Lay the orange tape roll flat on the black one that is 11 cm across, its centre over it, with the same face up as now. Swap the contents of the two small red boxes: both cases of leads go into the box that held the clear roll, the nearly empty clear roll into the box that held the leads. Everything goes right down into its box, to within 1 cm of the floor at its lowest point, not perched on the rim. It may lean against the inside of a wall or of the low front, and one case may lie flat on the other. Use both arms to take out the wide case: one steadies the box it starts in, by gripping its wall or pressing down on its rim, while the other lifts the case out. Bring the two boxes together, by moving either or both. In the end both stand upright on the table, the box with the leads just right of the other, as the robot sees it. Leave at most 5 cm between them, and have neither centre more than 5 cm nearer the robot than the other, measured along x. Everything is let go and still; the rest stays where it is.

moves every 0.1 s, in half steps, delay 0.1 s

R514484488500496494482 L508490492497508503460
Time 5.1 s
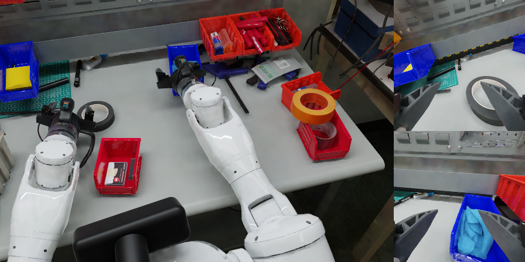C548 R478678478463525590592498538078e543683345 L408686439481528594596526512077e417686292

R527466477500494489483 L517478485493514506460
R539452469504492486491 L516466483492516508462
R541452465504490484500 L521464481492520510481
R545454465502490484500 L520464478492520510493
R526470479501494492500 L509476489495510507500
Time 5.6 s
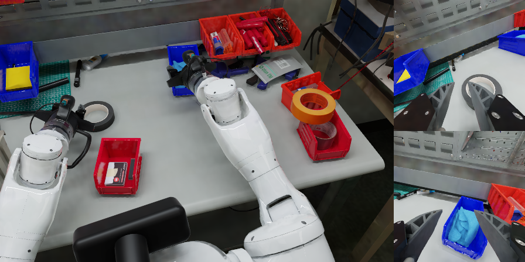C548 R486669472460529587589487544060e554681344 L413681434493535593595531496026e409683291

R532476476502494490500 L512478488495512507500
R541480463501490483500 L523482477492518508500
R554466464503492482500 L517472475492520510500
R553474462503488482500e589450485 L520476474490520509500
R556484459503486477500e598438478 L516476472492520510500
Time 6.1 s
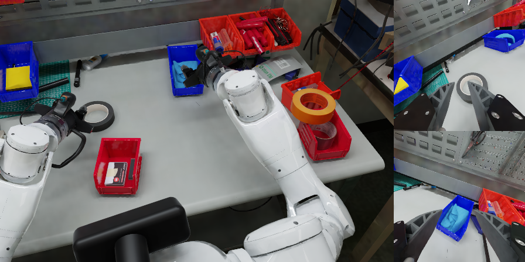C548 R497662464458533584583476551060e568675342 L418676429505542591591535479026e400676290

R558490466502490475500 L518480473492520510500e453454493
R552494463502488479500 L515486474492518510500e455452494
R557498461502488479500 L514486471491520511500
R559502462500488478500 L514488471492520510500
R557502461502488479500e562432455 L514488471492518510500
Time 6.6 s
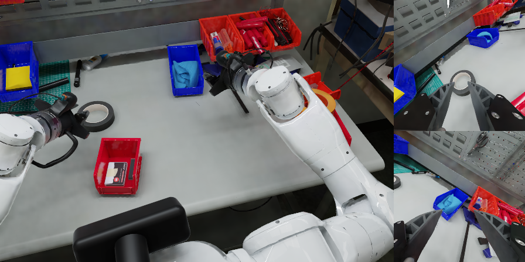C548 R511660454455540580570459559060e589661335 L423673421518551584583539459026e389666288

R564502462503488477500e553442451 L516494468490520509500
R560504460501488477500 L516494468492520510500
R561502463502490479500 L511496468492518510500
R561498463502488479500 L517500466490520509500
R561498463502490479500 L514500467492520510500
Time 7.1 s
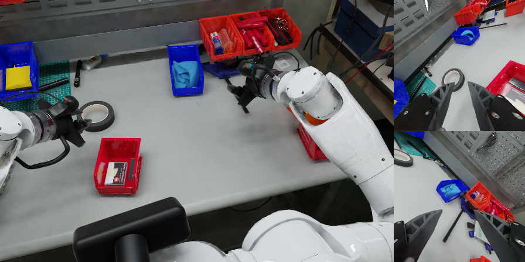C548 R526661444455547576553446565060e599652323 L428672412529559575571540442026e383657287

R563496464502490479500 L511500468492518510500
R559498462502488479500 L512502466489520511500e484458498
R560496465503490482500 L514500467492520510500e486458498
R561498463501490481500 L509500467492518510500
R564498462502488479500 L513502464490518509500
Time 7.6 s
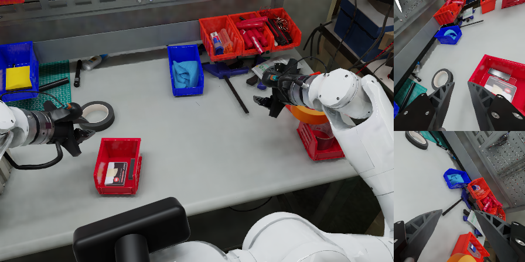C548 R542661434457555572534436569060e601654314 L433673403537568563555539426026e380648287

R562496465502488479500 L514500467490518509500
R564498466502490479500 L512502466492520510500
R565498464502490479500 L512502466492520510500
R562500465501490481500 L511502468490518509500
R564502472502490479500 L514500467490520509500
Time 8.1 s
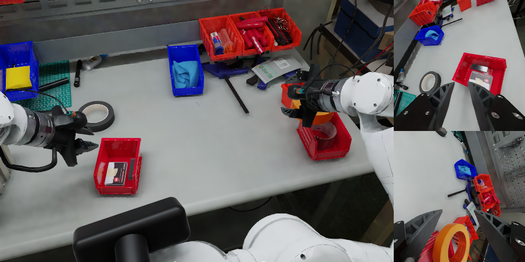C548 R558661423460562567510430571060e601656308 L437674392542577548536534413026e379641288

R568508477503488477500 L517502464490522509500
R562508481501490481500 L516502468492518508500
R564512486501492483500 L515502469492518508500
R568516492503490482500 L518502467490520509500e500462511
R568520494502492484500 L517500470490518509500e500456511
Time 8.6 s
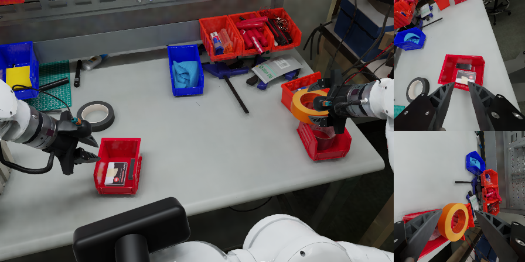C548 R575663419465567565488428568060e601656306 L442675383545584532517527405026e379637291

R545514495500496489500 L505500483495512507500
R535512499499496491500 L505500487496510505500
R536514502499494491500 L508502482496510505500
R533514503499496491500e507484494 L509500484497508503500e499470502
R527510503500498494500e507484494 L507502488497508503500e498464499
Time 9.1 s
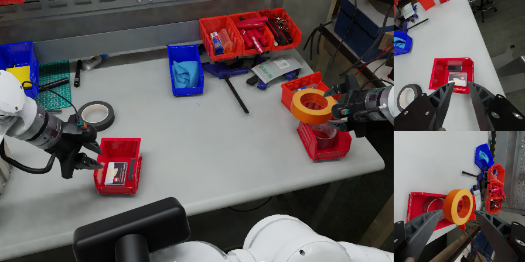C548 R585667419468570564478429567060e602655305 L445675378544586524507523403026e379631293

R523508501500498494500 L497502492498506506500
R519506501 L499500493
R514506504500498496500 L503500493498504504500
R514506504 L506500492497506503500e502474501
R514506502500498496500 L505500493e502470501
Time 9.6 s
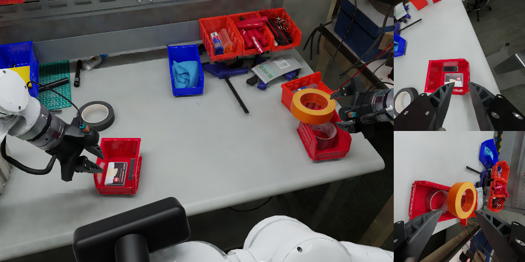C548 R589668419470571564474430566060e602653305 L446675375543588519501521402026e379626293

R514506502 L497500497498502504500
R508504501
hold
hold
hold
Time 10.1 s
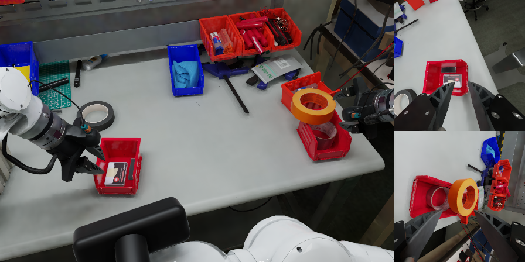C548 R591669419471572563473430566060e602653305 L445675375542589519500520402026e380623295

R492518508501498498500 L507526499491500501500
R482536516 L512550496483500499500
R480542516 L516568494477498499500
R483536515 L515574495476498501500e523502538
R485532515496500498500 L516576494476498501500e528498542
R486530518 L505566498487498501500
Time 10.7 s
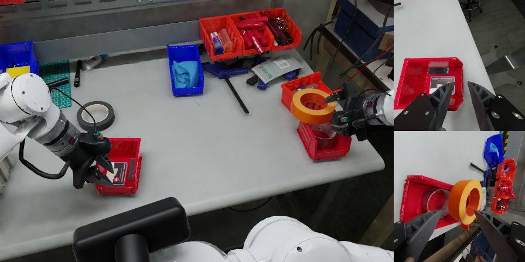C548 R587677424471572563471431566060e602653305 L449691374542591502501502400026e384625301

R488528523 L502558501
R495520513500500500465 L501536498498500499475
R497508501500500500465 L499514497497500501475
R500500500500500500479 L500502500500500500489
R500500500500500500486
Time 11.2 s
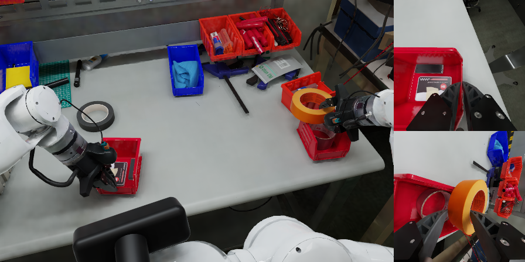C548 R586681427471572563471431566040e603652307 L450698374542591501501500400003e385627303

R500500500500502500487
R500500500500500500486
R496484498 L506492500513496501499
R494468498 L513484501528494501499
R484452502 L518478494532496501499
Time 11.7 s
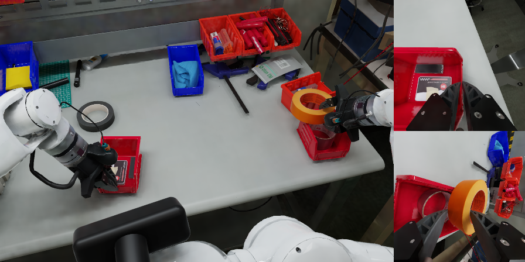C548 R586680426472573562471432567040e603652307 L450697374542591508504507400003e384627301

R474444506 L518478493530496500499e471496445
R453456509504492502490 L523486492522496500499e482496466
R438470509504486502490 L520492493512494503499
R429486509502484501490 L523494497508494501499
R426494510502484501490 L522492499508494501499
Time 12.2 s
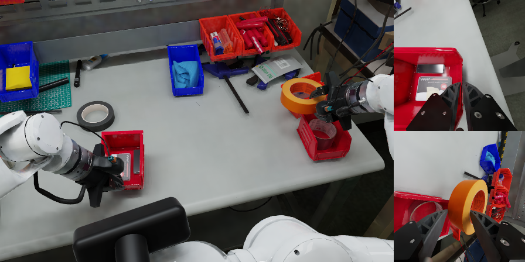C548 R576671427467572561467431564040e603649311 L455694374539588528509527404003e378627291

R442498508502488501490 L516496498506496500499
R442498508502490501490 L519494497507496499499
R433496509502488501490 L518494499506494500499
R441496506500488500490 L517496496504496500499
R443498506500488500490 L520494500506496500499
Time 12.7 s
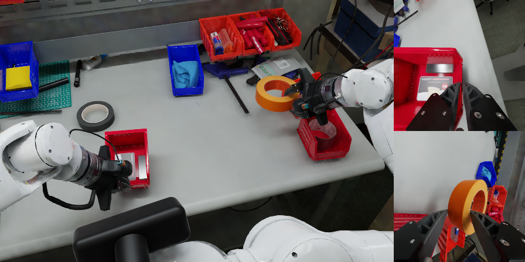C548 R558671429460572557460430560040e603644316 L459693374537586535514533407003e378628291

R433498509501486503490 L522494500508494501499
R443498506501488503490 L520494498506498500499
R445500507500490500490 L519498495491498496499
R433500509502488501490 L520500500477494493499
R444500505502488501490 L514498508478494495499
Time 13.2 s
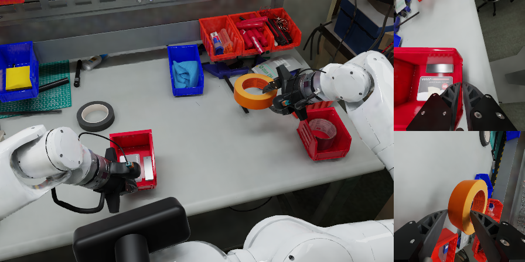C548 R544671431454571553455429555040e603640321 L463693372536587534518530406003e379629293

R445502503500488500490 L513494510480496496499e522476540
R432500506500486500490 L517496507474494494499e526474541
R445500507500488500490 L512498507480494496499
R447504508500490500490 L512500507480494496499
R438502509500488500490 L516502502472496495499
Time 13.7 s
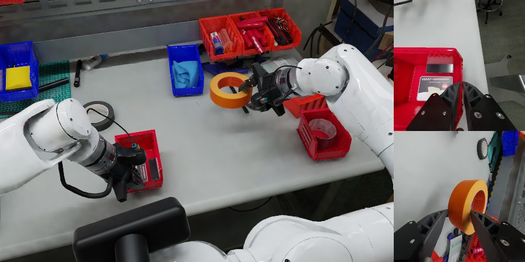C548 R529671433448570548450429549040e601632328 L467693373540590518524509403003e385625302

R446502505500490500490 L513500505478496495499
R448502506502490501490 L510506508488496497499
R436502508501488503490 L507514503492496499499e512486514
R446500505500488500490 L509514499494498500499e510484508
R449502509500488500490 L499514502506500502499
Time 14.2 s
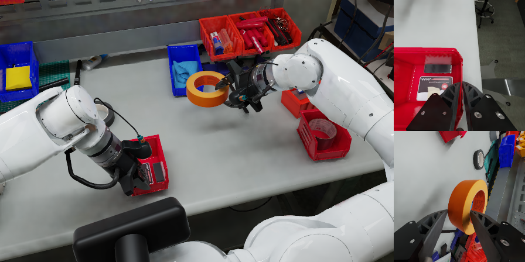C548 R514671434442569543445428542040e597624336 L470695373543590505527493404003e390624308

R437500510500488500490 L500518504514500504499
R446502505500490500490 L502518496510500502499
R445502507502490501490 L502506494504500502522
R437502510502488501490e460458538 L502502496500500500522e501482498
R446500505500488500490e463462532 L501502498500500500514e502478501
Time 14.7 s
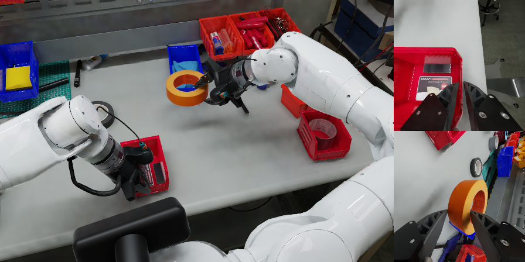C548 R499671436437569537441427536040e590617344 L471698374541591511527500404015e388624307

R453500509500490500490 L493482501501500498500
R438498513501488503490 L496462498502502494500
R445498507502490501490 L495464502502500494500
R449498509502490501490 L494450504504500491500
R439496511501488503490 L490434504504500486500
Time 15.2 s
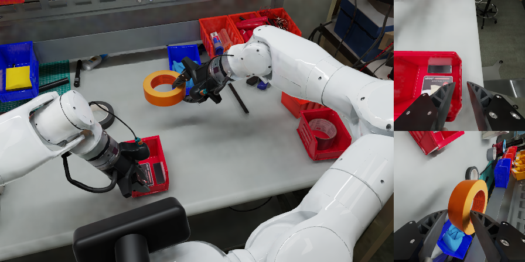C548 R484672438434569530438427529040e578609354 L470691373545588512527499404023e387620304

R440496508499490502490 L488434508505498487500
R442496510500490500490 L482452516506498485500e485486474
R433498511502486501490 L479464519506500481500e485496474
R442496508501490503490 L475480518504498486500
R446498510501490503490 L474490521505498483500
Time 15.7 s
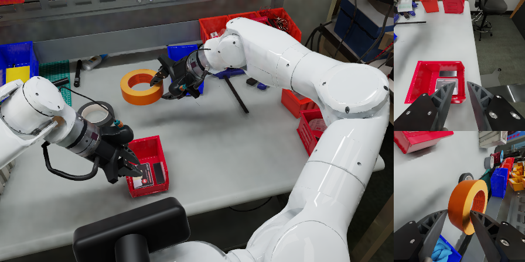C548 R469672439431568522435427522040e566607361 L466680376556581516527500404023e383618299

R434496512501488503490 L474492526506500474500
R442496508501490503490 L473496523504498480500
R444500509501490503490 L471500527504498480500
R435508510502488501490 L471500533506500474500
R442506504501490503490 L468506530504496480500
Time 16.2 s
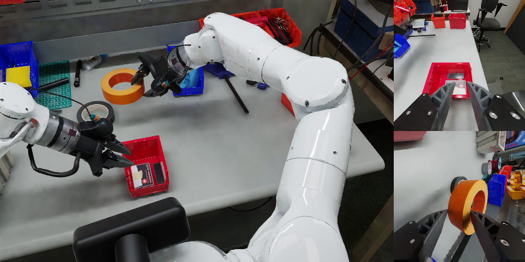C548 R455673441428568515434427514040e553609366 L461678383571568520526501403023e381624295

R449512502 L471506527502498479500
R451520503e454504507 L475502529505500478500
R447522497e452502506 L472508530504498480500
R476514501 L488504514501498487500
R485512505 L496508516
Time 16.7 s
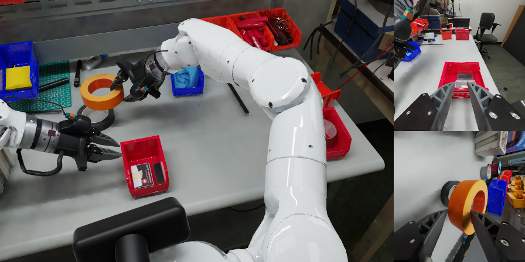C548 R441677440427567513434426512040e540611369 L453679390582553523527500404023e381631297

R480514500 L499506519501500498500
R476516494 L499508517
R481512499 L498508514502500496500
R485508500 L500508511
R485506500e481496499 L499508508
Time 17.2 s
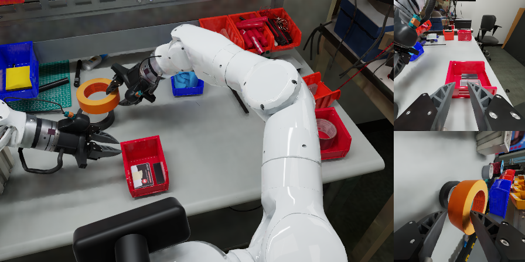C548 R438681440427567513434426512040e537612370 L452681394582551524528500404023e383633300

R485506500e479494498 L501504509
R489506500 L500504511
R490504502 L501504509499502497500
R491498501 L500504504
R496498500
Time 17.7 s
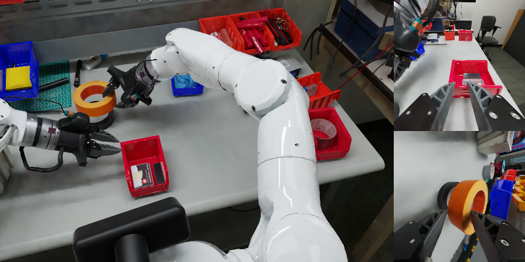C548 R435683440427567513434426512040e534612370 L452682396583551523527500404023e385634302

R497498501
R497498501
R496498500
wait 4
R496516500501498498490
R491532501
R493548497
R494552498
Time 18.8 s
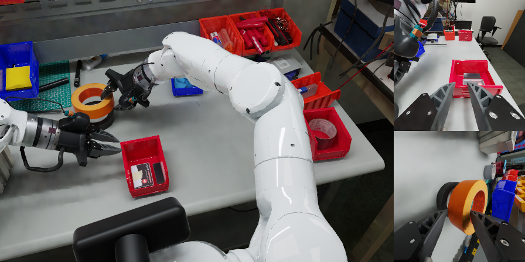C548 R433686440427567513434426511040e532614370 L452682396583550523527499404023e385634302

R498544499
R502532501e483504499
R503516503501500498518e486496498
R507508503502500496518
R506502502501500498512
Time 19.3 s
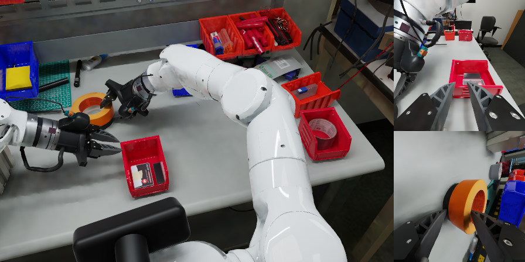C548 R432694440427567513434426512055e529617370 L452682396583550523527499404023e385634302

R504502500
R504502500
R504502500
R504504500
R516490498
R530476495
R539444495501500498467
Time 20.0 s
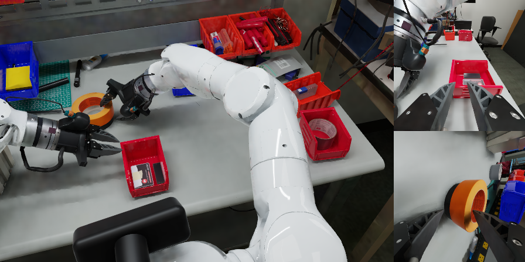C548 R434693439427567513434426511056e531615370 L452682396583550523527499404023e385634302

R540422493501500498467
R528400495501500503481
R524396495
R512438496
R500476500
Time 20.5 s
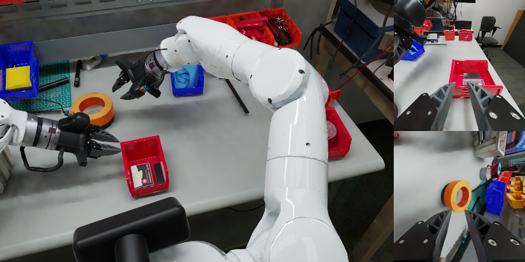C548 R442672438427568513433426511024e540604367 L452682396583550523527499404023e385634302

R499502497
hold
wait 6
R509502504500502496500e501496498
R537508515500508489500e507488494
R577508534502514484500e515478489
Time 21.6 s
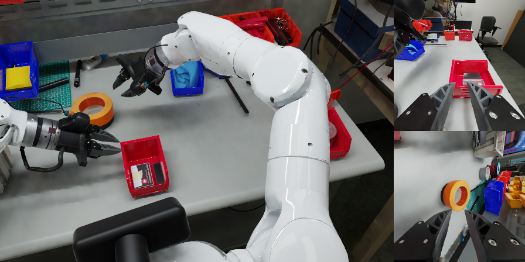C548 R445672439430570514431429513024e542601366 L452682396583550523527499404023e385634302

R623510549501522477500e527468483
R664512558500530470500e533460477
R700506556499536467500e540454471
R733500545497542466500e548452464
R757494528493548465500e552452459
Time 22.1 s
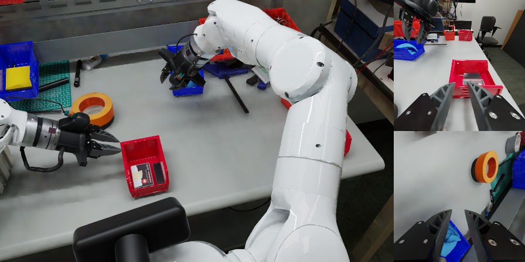C548 R489675451457586529421449535024e549593360 L452682396583550523527499404023e385634302

R770490503488552467500e554456453
R773488474484556472500e556460450
R767490443481558477500e557464446
R748492415477556482500e556470445
R721496393475554487500e553478446
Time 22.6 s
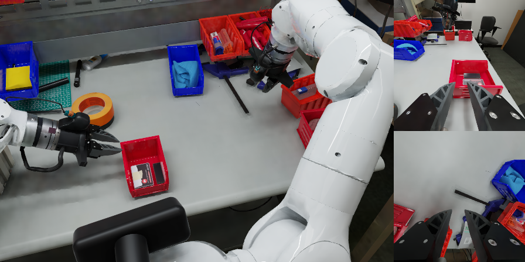C548 R556673441494597524440477577024e563583348 L452682396583550523527499404023e385634302

R688502382474552494500e550482447
R651508377477546499500e544488451
R618512385478540501500e540492456
R584512398480532502500e532498466
R556510424486522503500e524498473
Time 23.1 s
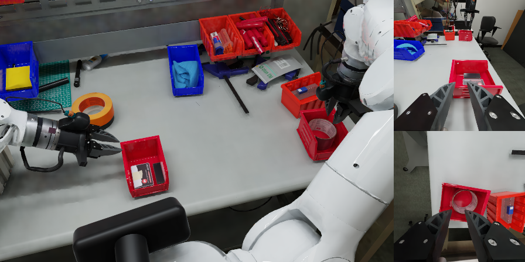C548 R590675414501600505471495596024e573580338 L452682396583550523527499404023e385634302

R529506456492514503500e514498482
R512504481497506501500e508500492
R503502497
hold
hold
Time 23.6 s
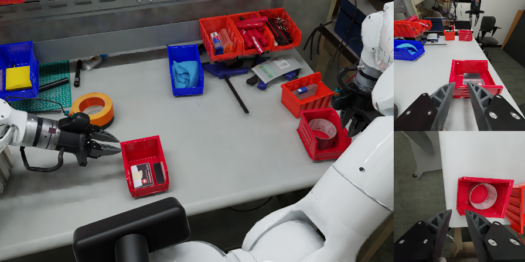C548 R596676406500600500479500598024e576580335 L452682396583550523527499404023e385634302

hold
R494524498500502500500
R489548495500504500500
R485566489499504502500
R486572488497504501500
R486568488497506501500
R490560492
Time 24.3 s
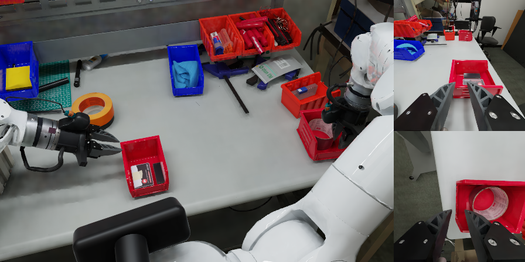C548 R593689406500600501483499599024e576582336 L452682396583550523527499404023e385634302

R496556494
R497534497498498499476
R497512497498498499476
R499500502500500500491
hold
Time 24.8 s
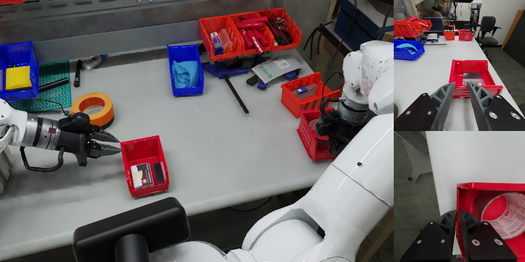C548 R592698405500600500483500599003e577584338 L452682396583550523527499404023e385634302

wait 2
R490488492
R481474483
R461470475
R445476470
R443482472
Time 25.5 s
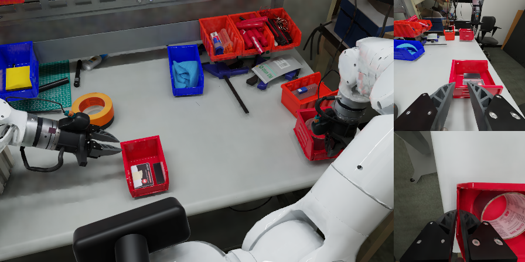C548 R587693401500600500484500599003e575580335 L452682396583550523527499404023e385634302

R440488477
R432494480500498500498
R425498482
R454498490
R454498491502496501498
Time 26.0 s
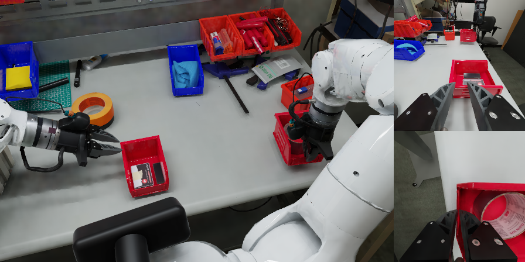C548 R570692395500600499483501599003e569573331 L452682396583550523527499404023e385634302

R438498492502496501498
R423500487
R456500492
R454502490500496500498
R439502490
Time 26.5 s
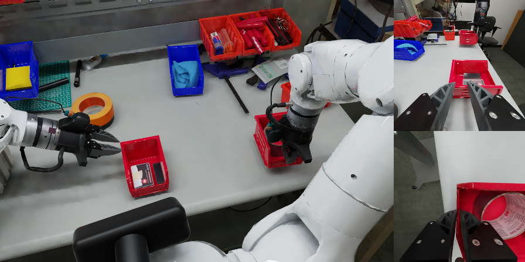C548 R558691393500600500481500598003e566571330 L452682396583550523527499404023e385634302

R426502486500494500498
R456500492
R454500491
R440502488500498500498
R426502484
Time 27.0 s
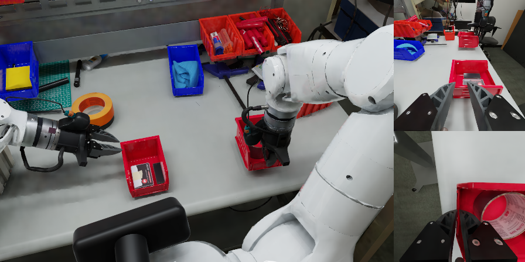C548 R544692391500600501479500598003e562569331 L452682396583550523527499404023e385634302

R454502490
R456502492500496500498
R441502490500496500498
R426502486
R454502491
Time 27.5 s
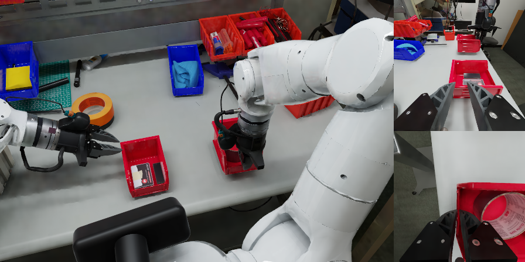C548 R528692388500600500477500597003e556568333 L452682396583550523527499404023e385634302

R456502492500496500498
R441500490500496500498
R427500487
R456502492
R456506492501496498498
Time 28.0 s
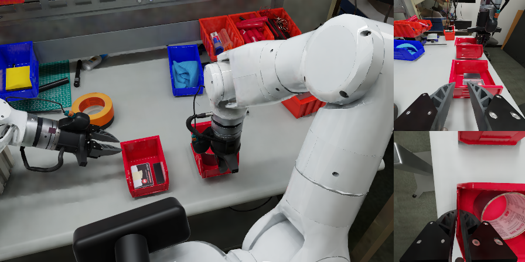C548 R514692386499600500475500597003e549568335 L452682396583550523527499404023e385634302

R440508488501496498498
R450506490
R472520495
R477534497
R485524494498500499518
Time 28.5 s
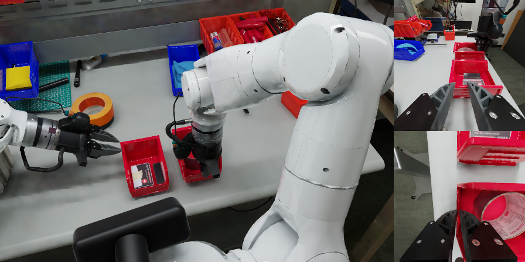C548 R504696384500600501473499596003e544568338 L452682396583550523527499404023e385634302

R497508497498498499518
R499500502500500500512
hold
hold
hold
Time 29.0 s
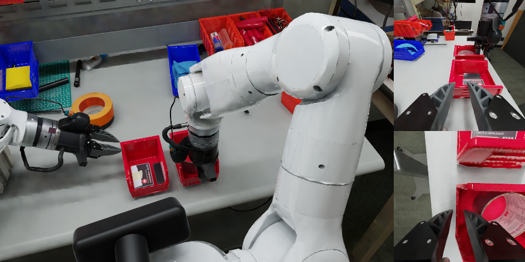C548 R503698383500600500473500596020e542569339 L452682396583550523527499404023e385634302

hold
R500478500
R498456499
R488426508504500502540
R481410509504500502540
R468406515507500503538
R459408515509500504519
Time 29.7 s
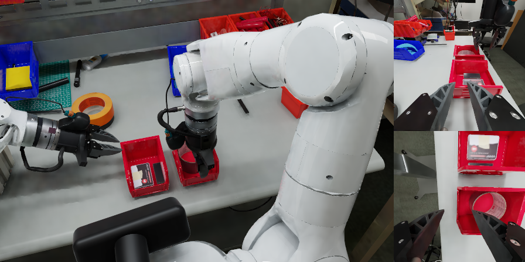C548 R500683383500600500473500596059e543565333 L452682396583550523527499404023e385634302

R474444511506498502507
R491480507
hold
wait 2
R478502501 L501506503
R455504503502500501500 L502512505
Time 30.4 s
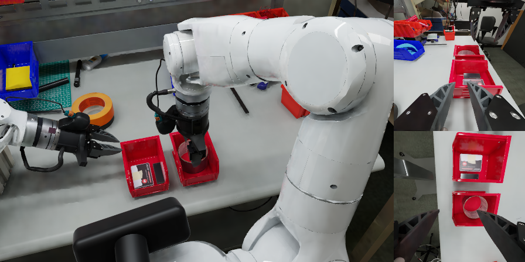C548 R495674385499600503473497596072e540563329 L452682396583550523527500404023e385634302

R438506504 L503512503
R430506506 L500508500
R432506506503500499500 L498506499
R432506508 L497508501
R428506507 L497510501
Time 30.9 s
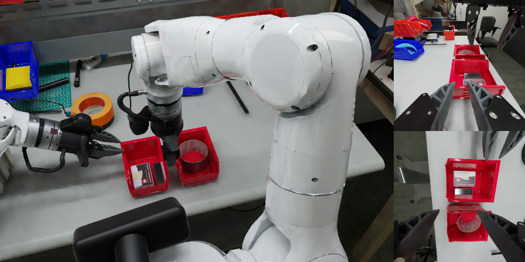C548 R478675386499600505473495596072e530565333 L453683397584550523527500404023e386635303

R432506506502500501500 L500510500
R446514504 L500508500
R455522505 L500506500
R471544503 L500506500
R484558502 L498506499
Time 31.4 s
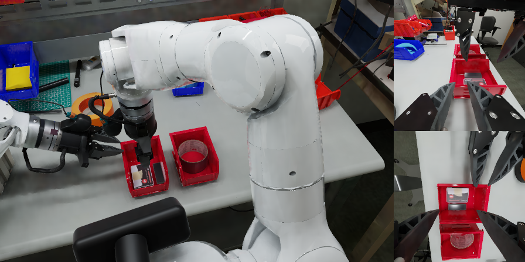C548 R466679388499600506473494596072e521569337 L453684397584550523527500404023e386635303

R494546498 L498506499
R498538495 L498506499
R499534497 L498506499
R502534496 L500504500
R501526498 L500504500
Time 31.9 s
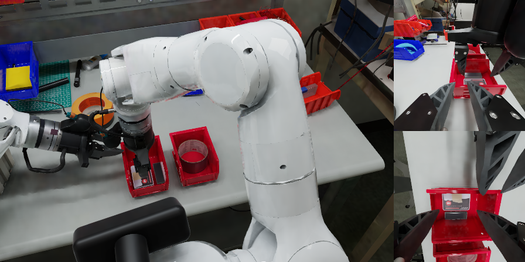C548 R464689388499600506473494596072e518572341 L453684397584550523527500404023e386635303

R501522498 L498504499
R500518500 L499504497
R501518498 L499504497
R500516500 L498504499
R501516498 L498504499
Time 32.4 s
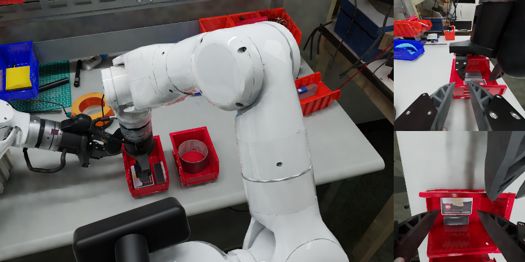C548 R464694387499600506473494596072e516574343 L453684397584550523527500404023e386635303

R500514500 L499504497
R502508501 L499504497
L498504499
L498504499
L498504499
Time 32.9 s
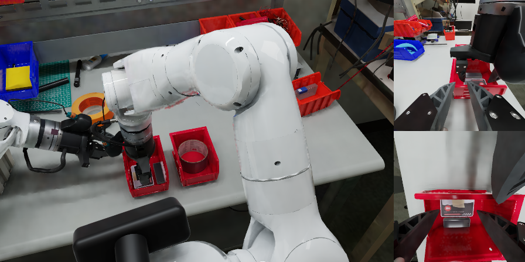C548 R464696387499600506473494596072e516575344 L453684397584550523527500404023e386635303

L498504499
L498504499
L498504499
L498504499
R500506500501502503500 L498504499
R500512500 L498504499
R502512496 L498504499
R500512500 L498504499
R499512502 L498504499
R501508503 L498504499
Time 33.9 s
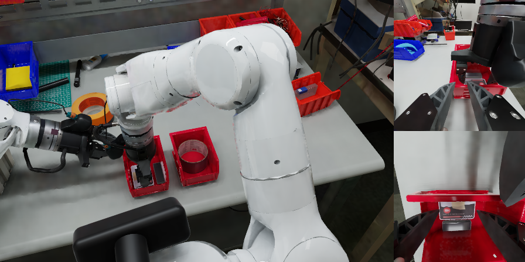C548 R464699388498600506474494596072e516576345 L453684397584550523527500404023e386635303

R498508504 L498504499
R498510506 L498504499
R498512504 L498504499
R499512502 L498504499
R499512502 L499504497
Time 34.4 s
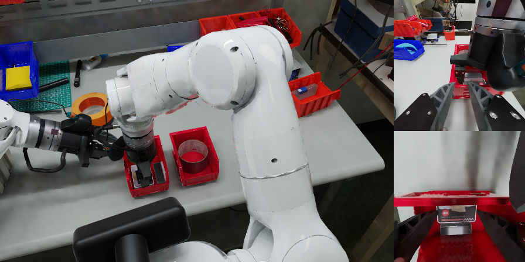C548 R464701388498600506474494596072e515577346 L453684397584550523527500404023e386635303

R501514503 L499504497
R500500500 L500500500
R500500500
R500500500
hold
R501500498500500500487
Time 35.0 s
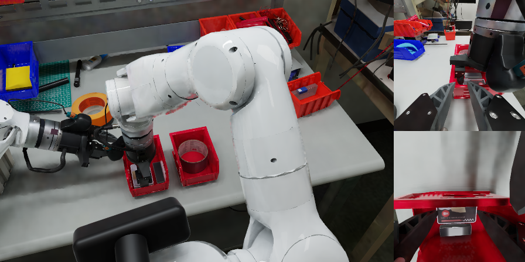C548 R464701389498600506474493596071e515578346 L453684397584550524527500404023e386635303

R501500498500500500487
R500500500500500500488
R502500501500500500488
R500500500500500500489
R502486496 L500504500
R502472494 L500506500
R502448496 L500506500
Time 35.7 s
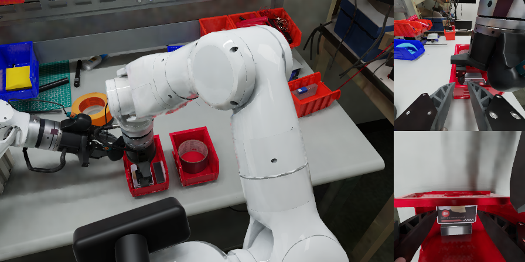C548 R464699388498600506474494596071e516576345 L453684397584550523527500404023e386635303

R499434497 L501504498
R497434501 L499504497
R497446503 L498506499
R497456503 L501506498
R497464501 L499504497
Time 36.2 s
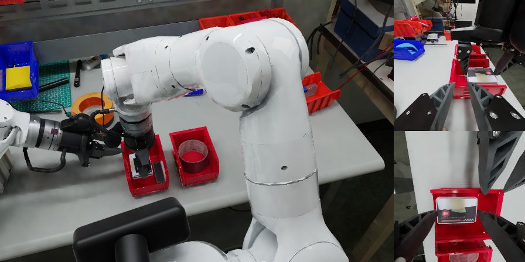C548 R465686387498600506474494596071e518571340 L453684397584550523527500404023e386635303

R497470501 L499504497
R497474501 L501504498
R497478501 L501504498
R497480501 L499504497
R497480501 L499504497
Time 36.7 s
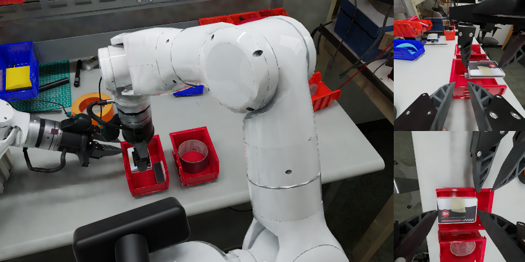C548 R465681387498600506474494596071e519569337 L453684397584550523527500404023e386635303

R497480501 L501504498
R499484502 L501504498
R499490502 L499504497
R497494501 L499504497
R497496501 L501504498
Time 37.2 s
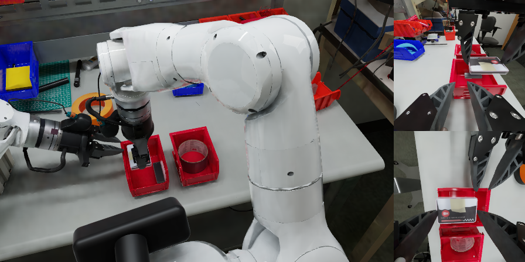C548 R465678387498600506474494596071e520568336 L453684397584550523527500404023e386635303

R497496501 L501504498
R497496501 L499504497
R497496501 L499504497
L501504498
L501504498
L499504497
R526498506499500502490 L502488496
R550498515498500506490 L503472493
R568500520497500507490 L512466492500500504500
R569500520499500508490 L519466497501500507500
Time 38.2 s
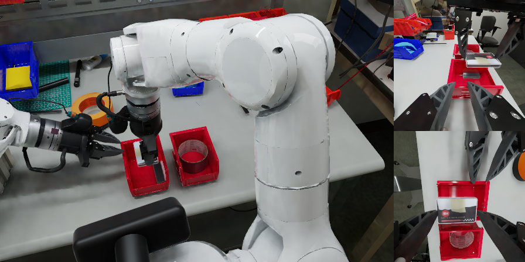C548 R471677389495600505473494596071e525568336 L453683396583551523527498404023e385634303

R572500519499502508490 L526468496501502509500
R547502511 L516476498
R547502513498500504490 L529482497500500511500
R558500516498498506490 L547488496496500520500
R574500520497502507490 L565482490497504523500
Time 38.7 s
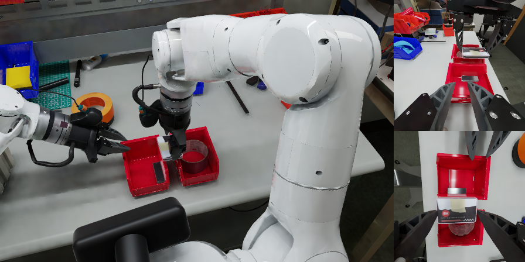C548 R485677393489599504473493596071e538567336 L459680395577560522529498404023e385629303

R546500510498502506490 L545482495499504513500
R545500512498502506490 L544484494499504513500
R558500516497498507490 L550490495496500520500
R574500520497500507490 L569484490497504523500
R547500513 L546484493499504513500
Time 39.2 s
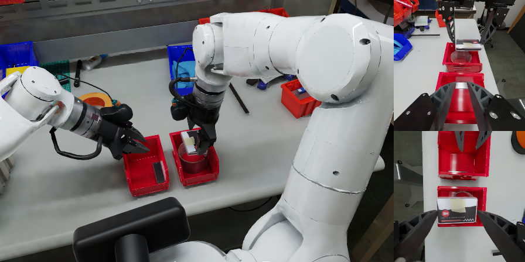C548 R502677398483598501472494596071e550569336 L473679393564575518528499404023e391621309

R546500515498502504490 L544486494499502513500
R558498516497500507490 L550490495496500520500
R568498520499502508490 L565484490496504520500
R546500515 L545486495499502513500e537480526
R537500511498502504490 L533488499500502511500
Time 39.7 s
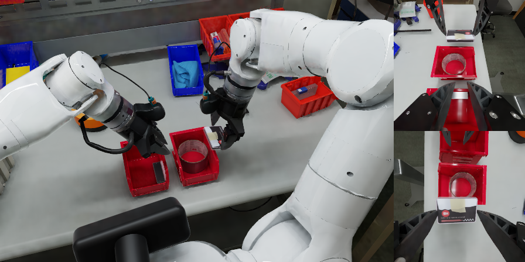C548 R514676401478598500473494596071e559571336 L483678391553583514528499404023e399615316

R537500511 L533488499498502510500
R537500511498500504490 L536486498498502510500
R527500509 L527490498499500508500
R523500507498502504490 L523490497500500506500
R519500506 L518490499500502504500e524472506
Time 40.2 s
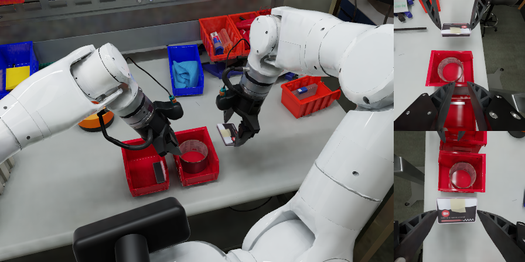C548 R521676403476597499473494596071e563573336 L489678390545588512528499404023e407612320

R517500505 L517490501500502504500e523468503
R516500504 L512492503
R516500504501500503490 L515492500500500504500
R516500504 L515492500
R512500503 L513490499
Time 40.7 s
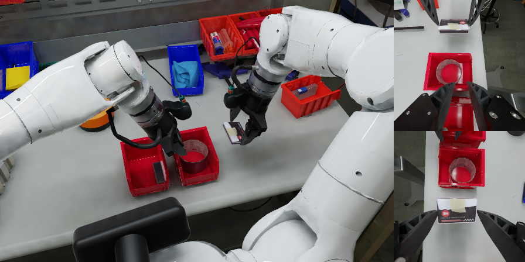C548 R525676405474597499473494596071e565574336 L492678390541590512528500404023e411608322

R504500500 L507490499e512478498
L504490500e510478498
L499492502
L504494502
L506494500
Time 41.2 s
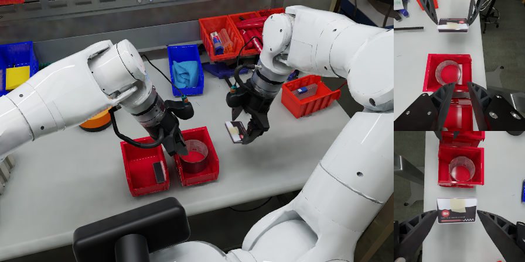C548 R526676405474596500474493596071e566574336 L493677390541591512528500404023e412605321

L504494500
L504494500
L502496501
hold
hold
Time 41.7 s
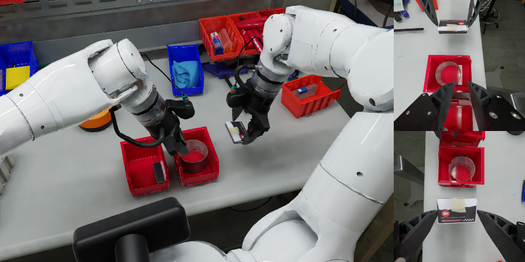C548 R526676405474596499474493596071e566574336 L493676390541590512527500404023e413605322

hold
L512522503
L523542507499500502500
L530562506
L529568508
L520558504
L517550501e520514510
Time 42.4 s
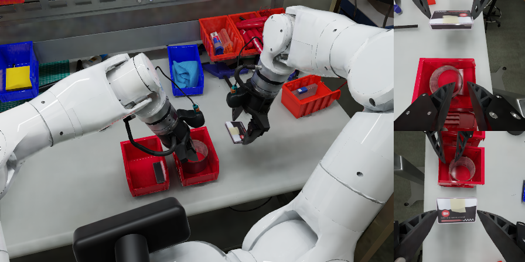C548 R526676405474596499474493596071e566574336 L500687392541591512527500404023e417610325

L516552504e520512510
L504536502499500502477
L498514499497498501477
L498504499500498500491
L498504499
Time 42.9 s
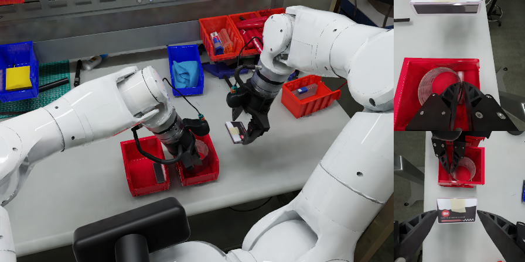C548 R526676405474596499474493596071e566574336 L502694393541591512528501404004e420613327

L499504497
L499504497
L499488497
L498472499
L499438502
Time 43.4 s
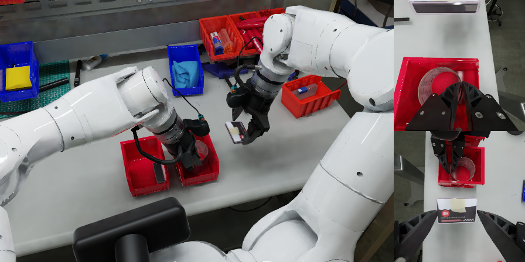C548 R526676405474596499474493596071e566574336 L502694392541591511528500404004e420612327

L500412506
L499396508
L499394508e520434483
L501434509e518456488
L496478509
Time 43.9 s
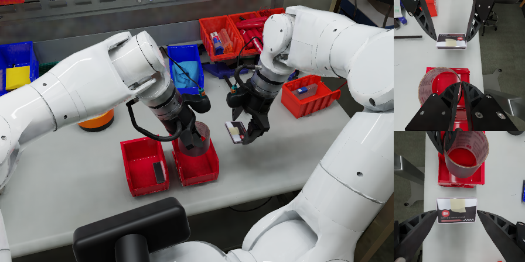C548 R526676405474596499474493596071e566574336 L503673392542590511528499404004e422601324

hold
hold
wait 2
R484500496502500496490 L471500492
R469500491501500492490 L442500484
R459498489501498492490 L428498485
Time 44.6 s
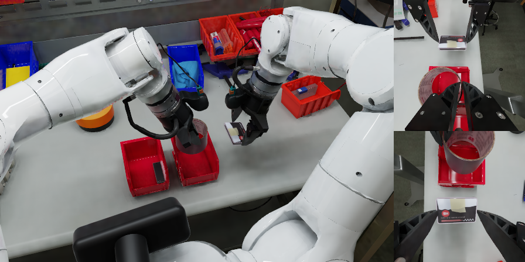C548 R525676404476597500474494596071e564574336 L499672391541591511527500404004e420599322

R447502486505500489490 L432498482
R434502481506500485490 L432500480
R427502478504498484490 L430500481
R429502479504498484490 L428498481e458486465
R431504480504498484490 L428498481e461486464
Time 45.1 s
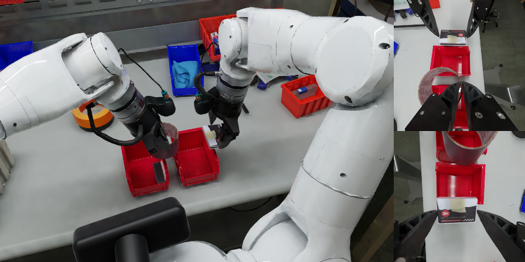C548 R510676401487599504474492596071e553568335 L481672386541591512527500404004e406598314

R432504480504500484490 L430498481
R450510485503500488490 L430500481
R467514491503498493490 L431500480
R477518493502500494490 L432498480
R483534493 L432498480
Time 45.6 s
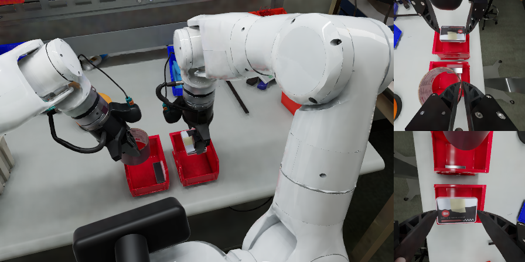C548 R497677398497600508474492596071e540566335 L464672381541591512528500404004e396596305

R491550496 L430498481
R496556494 L430498481
R498564495 L443498485e474514474
R500572496 L453500487e478514480
R500566494 L468498489
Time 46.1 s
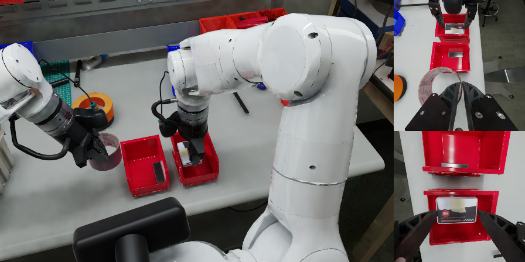C548 R495692398498600509474491596071e537570341 L446671376540591512528500404004e389597296

R500548496 L471500492
R499538497 L473500493
R498522499498500499514 L478498495
R497508497 L484498498
R496490498 L488498497
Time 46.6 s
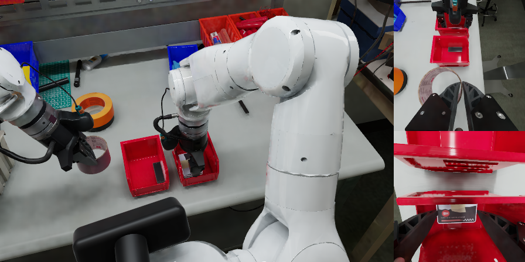C548 R496700397498600508474492596074e535572345 L441672375541591512527500404004e386598293

R497478497 L488498497
R496452498 L490498498
R496436500 L494500500
R494436504 L496500500
R497462503 L496500500
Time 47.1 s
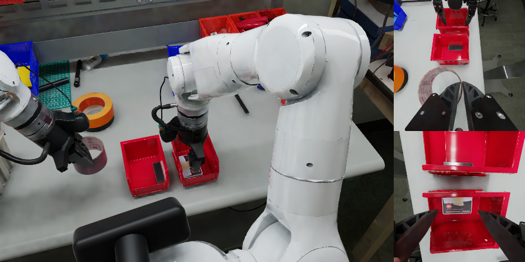C548 R495689396498600507474493596077e535569341 L439672374541591512528500404004e386598292

R494470500502500494500
R491470496500500489500
R486468498500498489500 Le506490502
R489474500501500492500 Le507488503
R491478501500500494500
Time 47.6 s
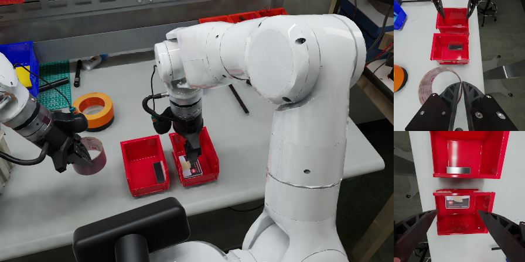C548 R494682395505600507473495596077e532567337 L439672374541590512528500404004e386598291

R492482499500500494500
R492486499
R493486497500500496500
R494484500500500496500
R493486501500500496500
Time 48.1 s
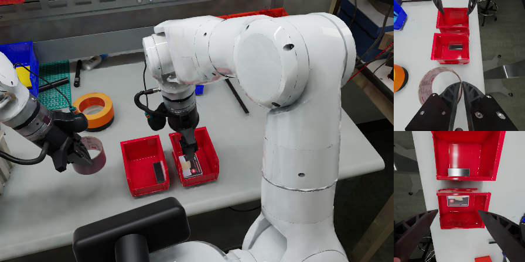C548 R493678395509599506473496596077e529566335 L439672374541591512528500404004e386597291

R496494500
hold
hold
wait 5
R474500494500500500491
R451500488500500500491
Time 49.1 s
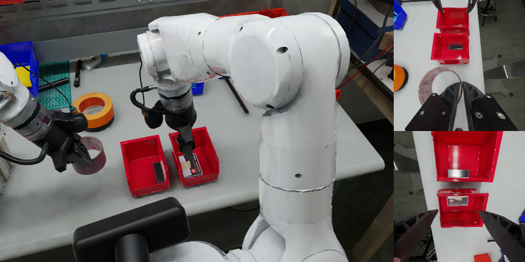C548 R491677395511599506474497596073e525567335 L439672374541591512528500404004e386597291

R433502485498498499495
R431504484
R436506486
R456514490
R470522494
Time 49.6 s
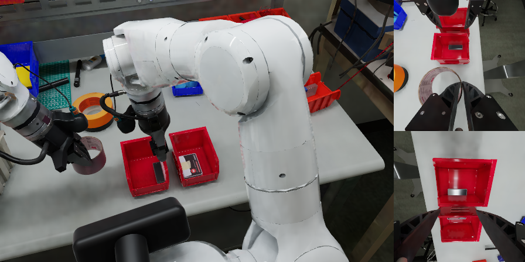C548 R476678391512599506473498596068e517569336 L439672374541591512528500404004e386597291

R484546498
R494566500
R502566496
R506566496
R507570499
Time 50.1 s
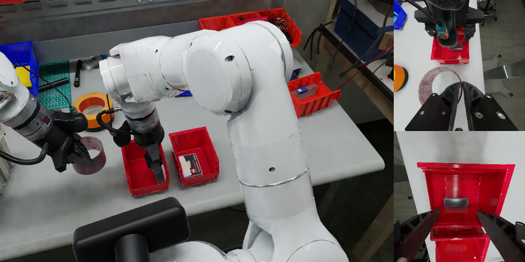C548 R473691391511599506473497596068e513574341 L439672374541591512528500404004e386597291

R506546496
R505528498
R501524503
R502518501498500499482
R502506501498500499482
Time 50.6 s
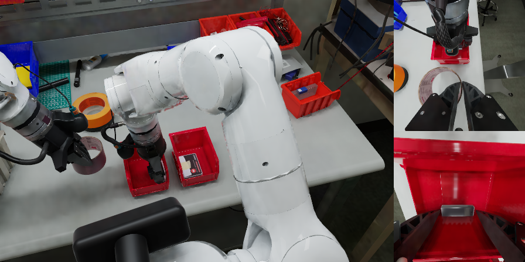C548 R474701391512599505473498596064e512578345 L439672374541591512528500404004e386597291

R501500503500500500487
R502500501500500500488
R502500501500500500488
R500486500
R497472501
R493440501
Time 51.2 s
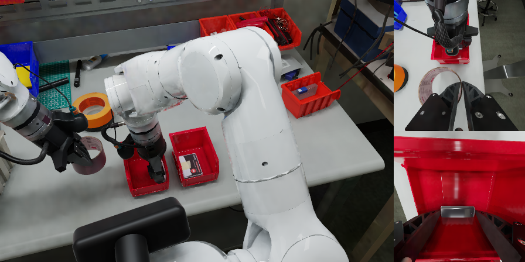C548 R474699390512599504473499596064e512576343 L439672374541591512528500404004e386597291

R493414501
R491398505
R490394504
R491434505
R493476506
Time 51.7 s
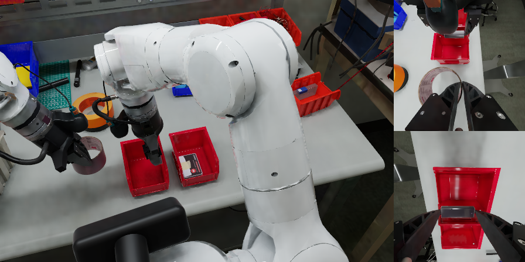C548 R473679390512599505473499596064e514571337 L439672374541591512528500404004e386597292

hold
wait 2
R524500504 L525500508
R548500509 L550500515
R565498516 L568500518
R567498517499500502490 L570500519
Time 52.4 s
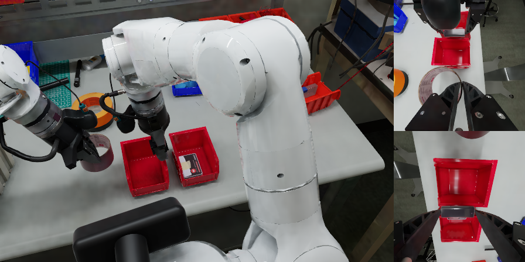C548 R481677392512599505472499596064e519569336 L447671377541591512528500404004e389596295

R567500517 L572500519
R545500512 L547500513
R543498511502500501490 L549502512
R555498514 L559502518
R567500517 L573500518497500501497
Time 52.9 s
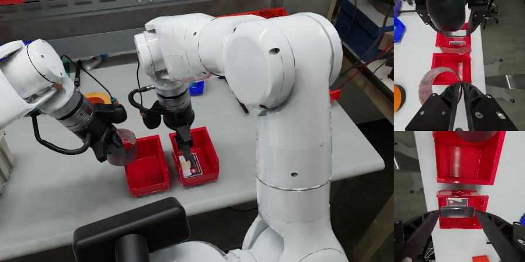C548 R493677395511599505471498596064e526567336 L460671381540591512528501404004e395595302

R543500511 L547500513
R529508508 L529506508e507514518
R527516507500498500490 L521510507e503518514
R524540506 L521534502
R512564503 L511554500
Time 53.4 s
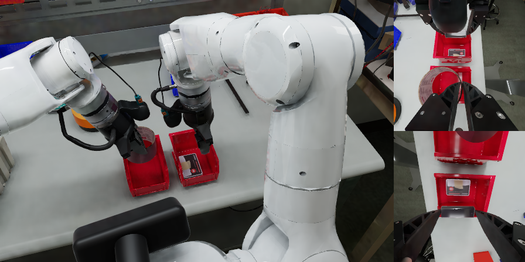C548 R503680398511599506471497596064e531567337 L469673384540591512529500404004e400597309

R509548495 L506542496
R507544494 L502548494
R503554503 L501562498
R506564496 L501574492
R504554495 L501562492
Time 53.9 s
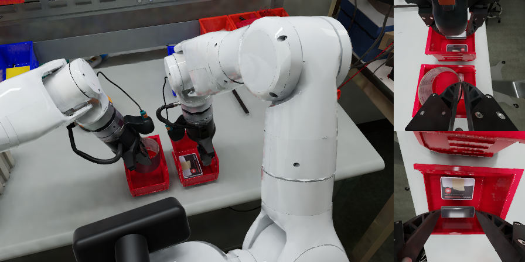C548 R504695399511599506470497595064e530571343 L471688385540591512529500404004e399604312

R502544496 L500552494
R501524498500502500514 L500530496498500499517
R501508498500502500505 L500512496498500499517
L501502498500500500512
hold
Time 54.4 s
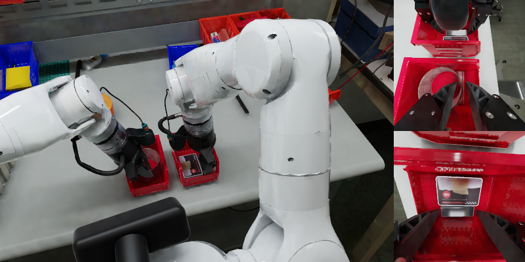C548 R505701398512599506471498596068e530573346 L471694384540591512529500404019e398607313

hold
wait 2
R498488499 L495488496
R498476499 L489476495
R498452499 L480452496
R497432501 L474438495
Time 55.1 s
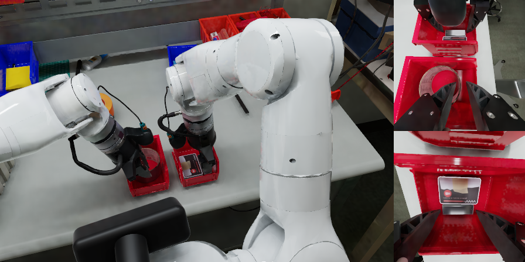C548 R505697398511599505471498596068e530572344 L469692383540591511529499404020e397606311

R498418506 L468426498
R500412506 L466422494
R501410507 L463418495e485476470
R503410508 L462418497e486478470
R501446507 L480448500
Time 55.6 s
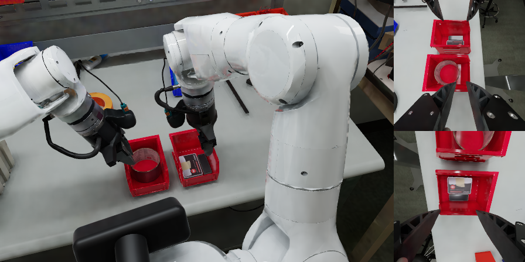C548 R504675397511599504471499596068e533566335 L460672380540591510528498404020e394599305

R500482506 L491480505
hold
hold
hold
hold
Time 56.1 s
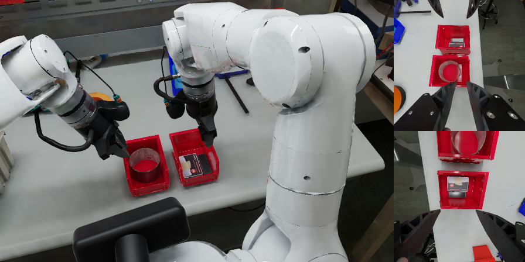C548 R504672398511599506471498596068e533565333 L459669381540591512529499404020e394597303

hold
hold
hold
hold
hold
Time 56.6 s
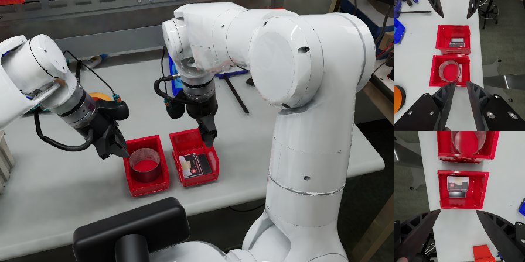C548 R504672398511599506471498596068e533565333 L459669381540591512529500404020e394597303

hold
hold
hold
hold
hold
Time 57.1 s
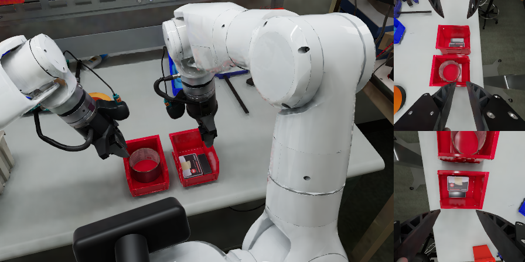C548 R504672398511599506471498596068e533565333 L459669381540591512529500404020e394597303

done
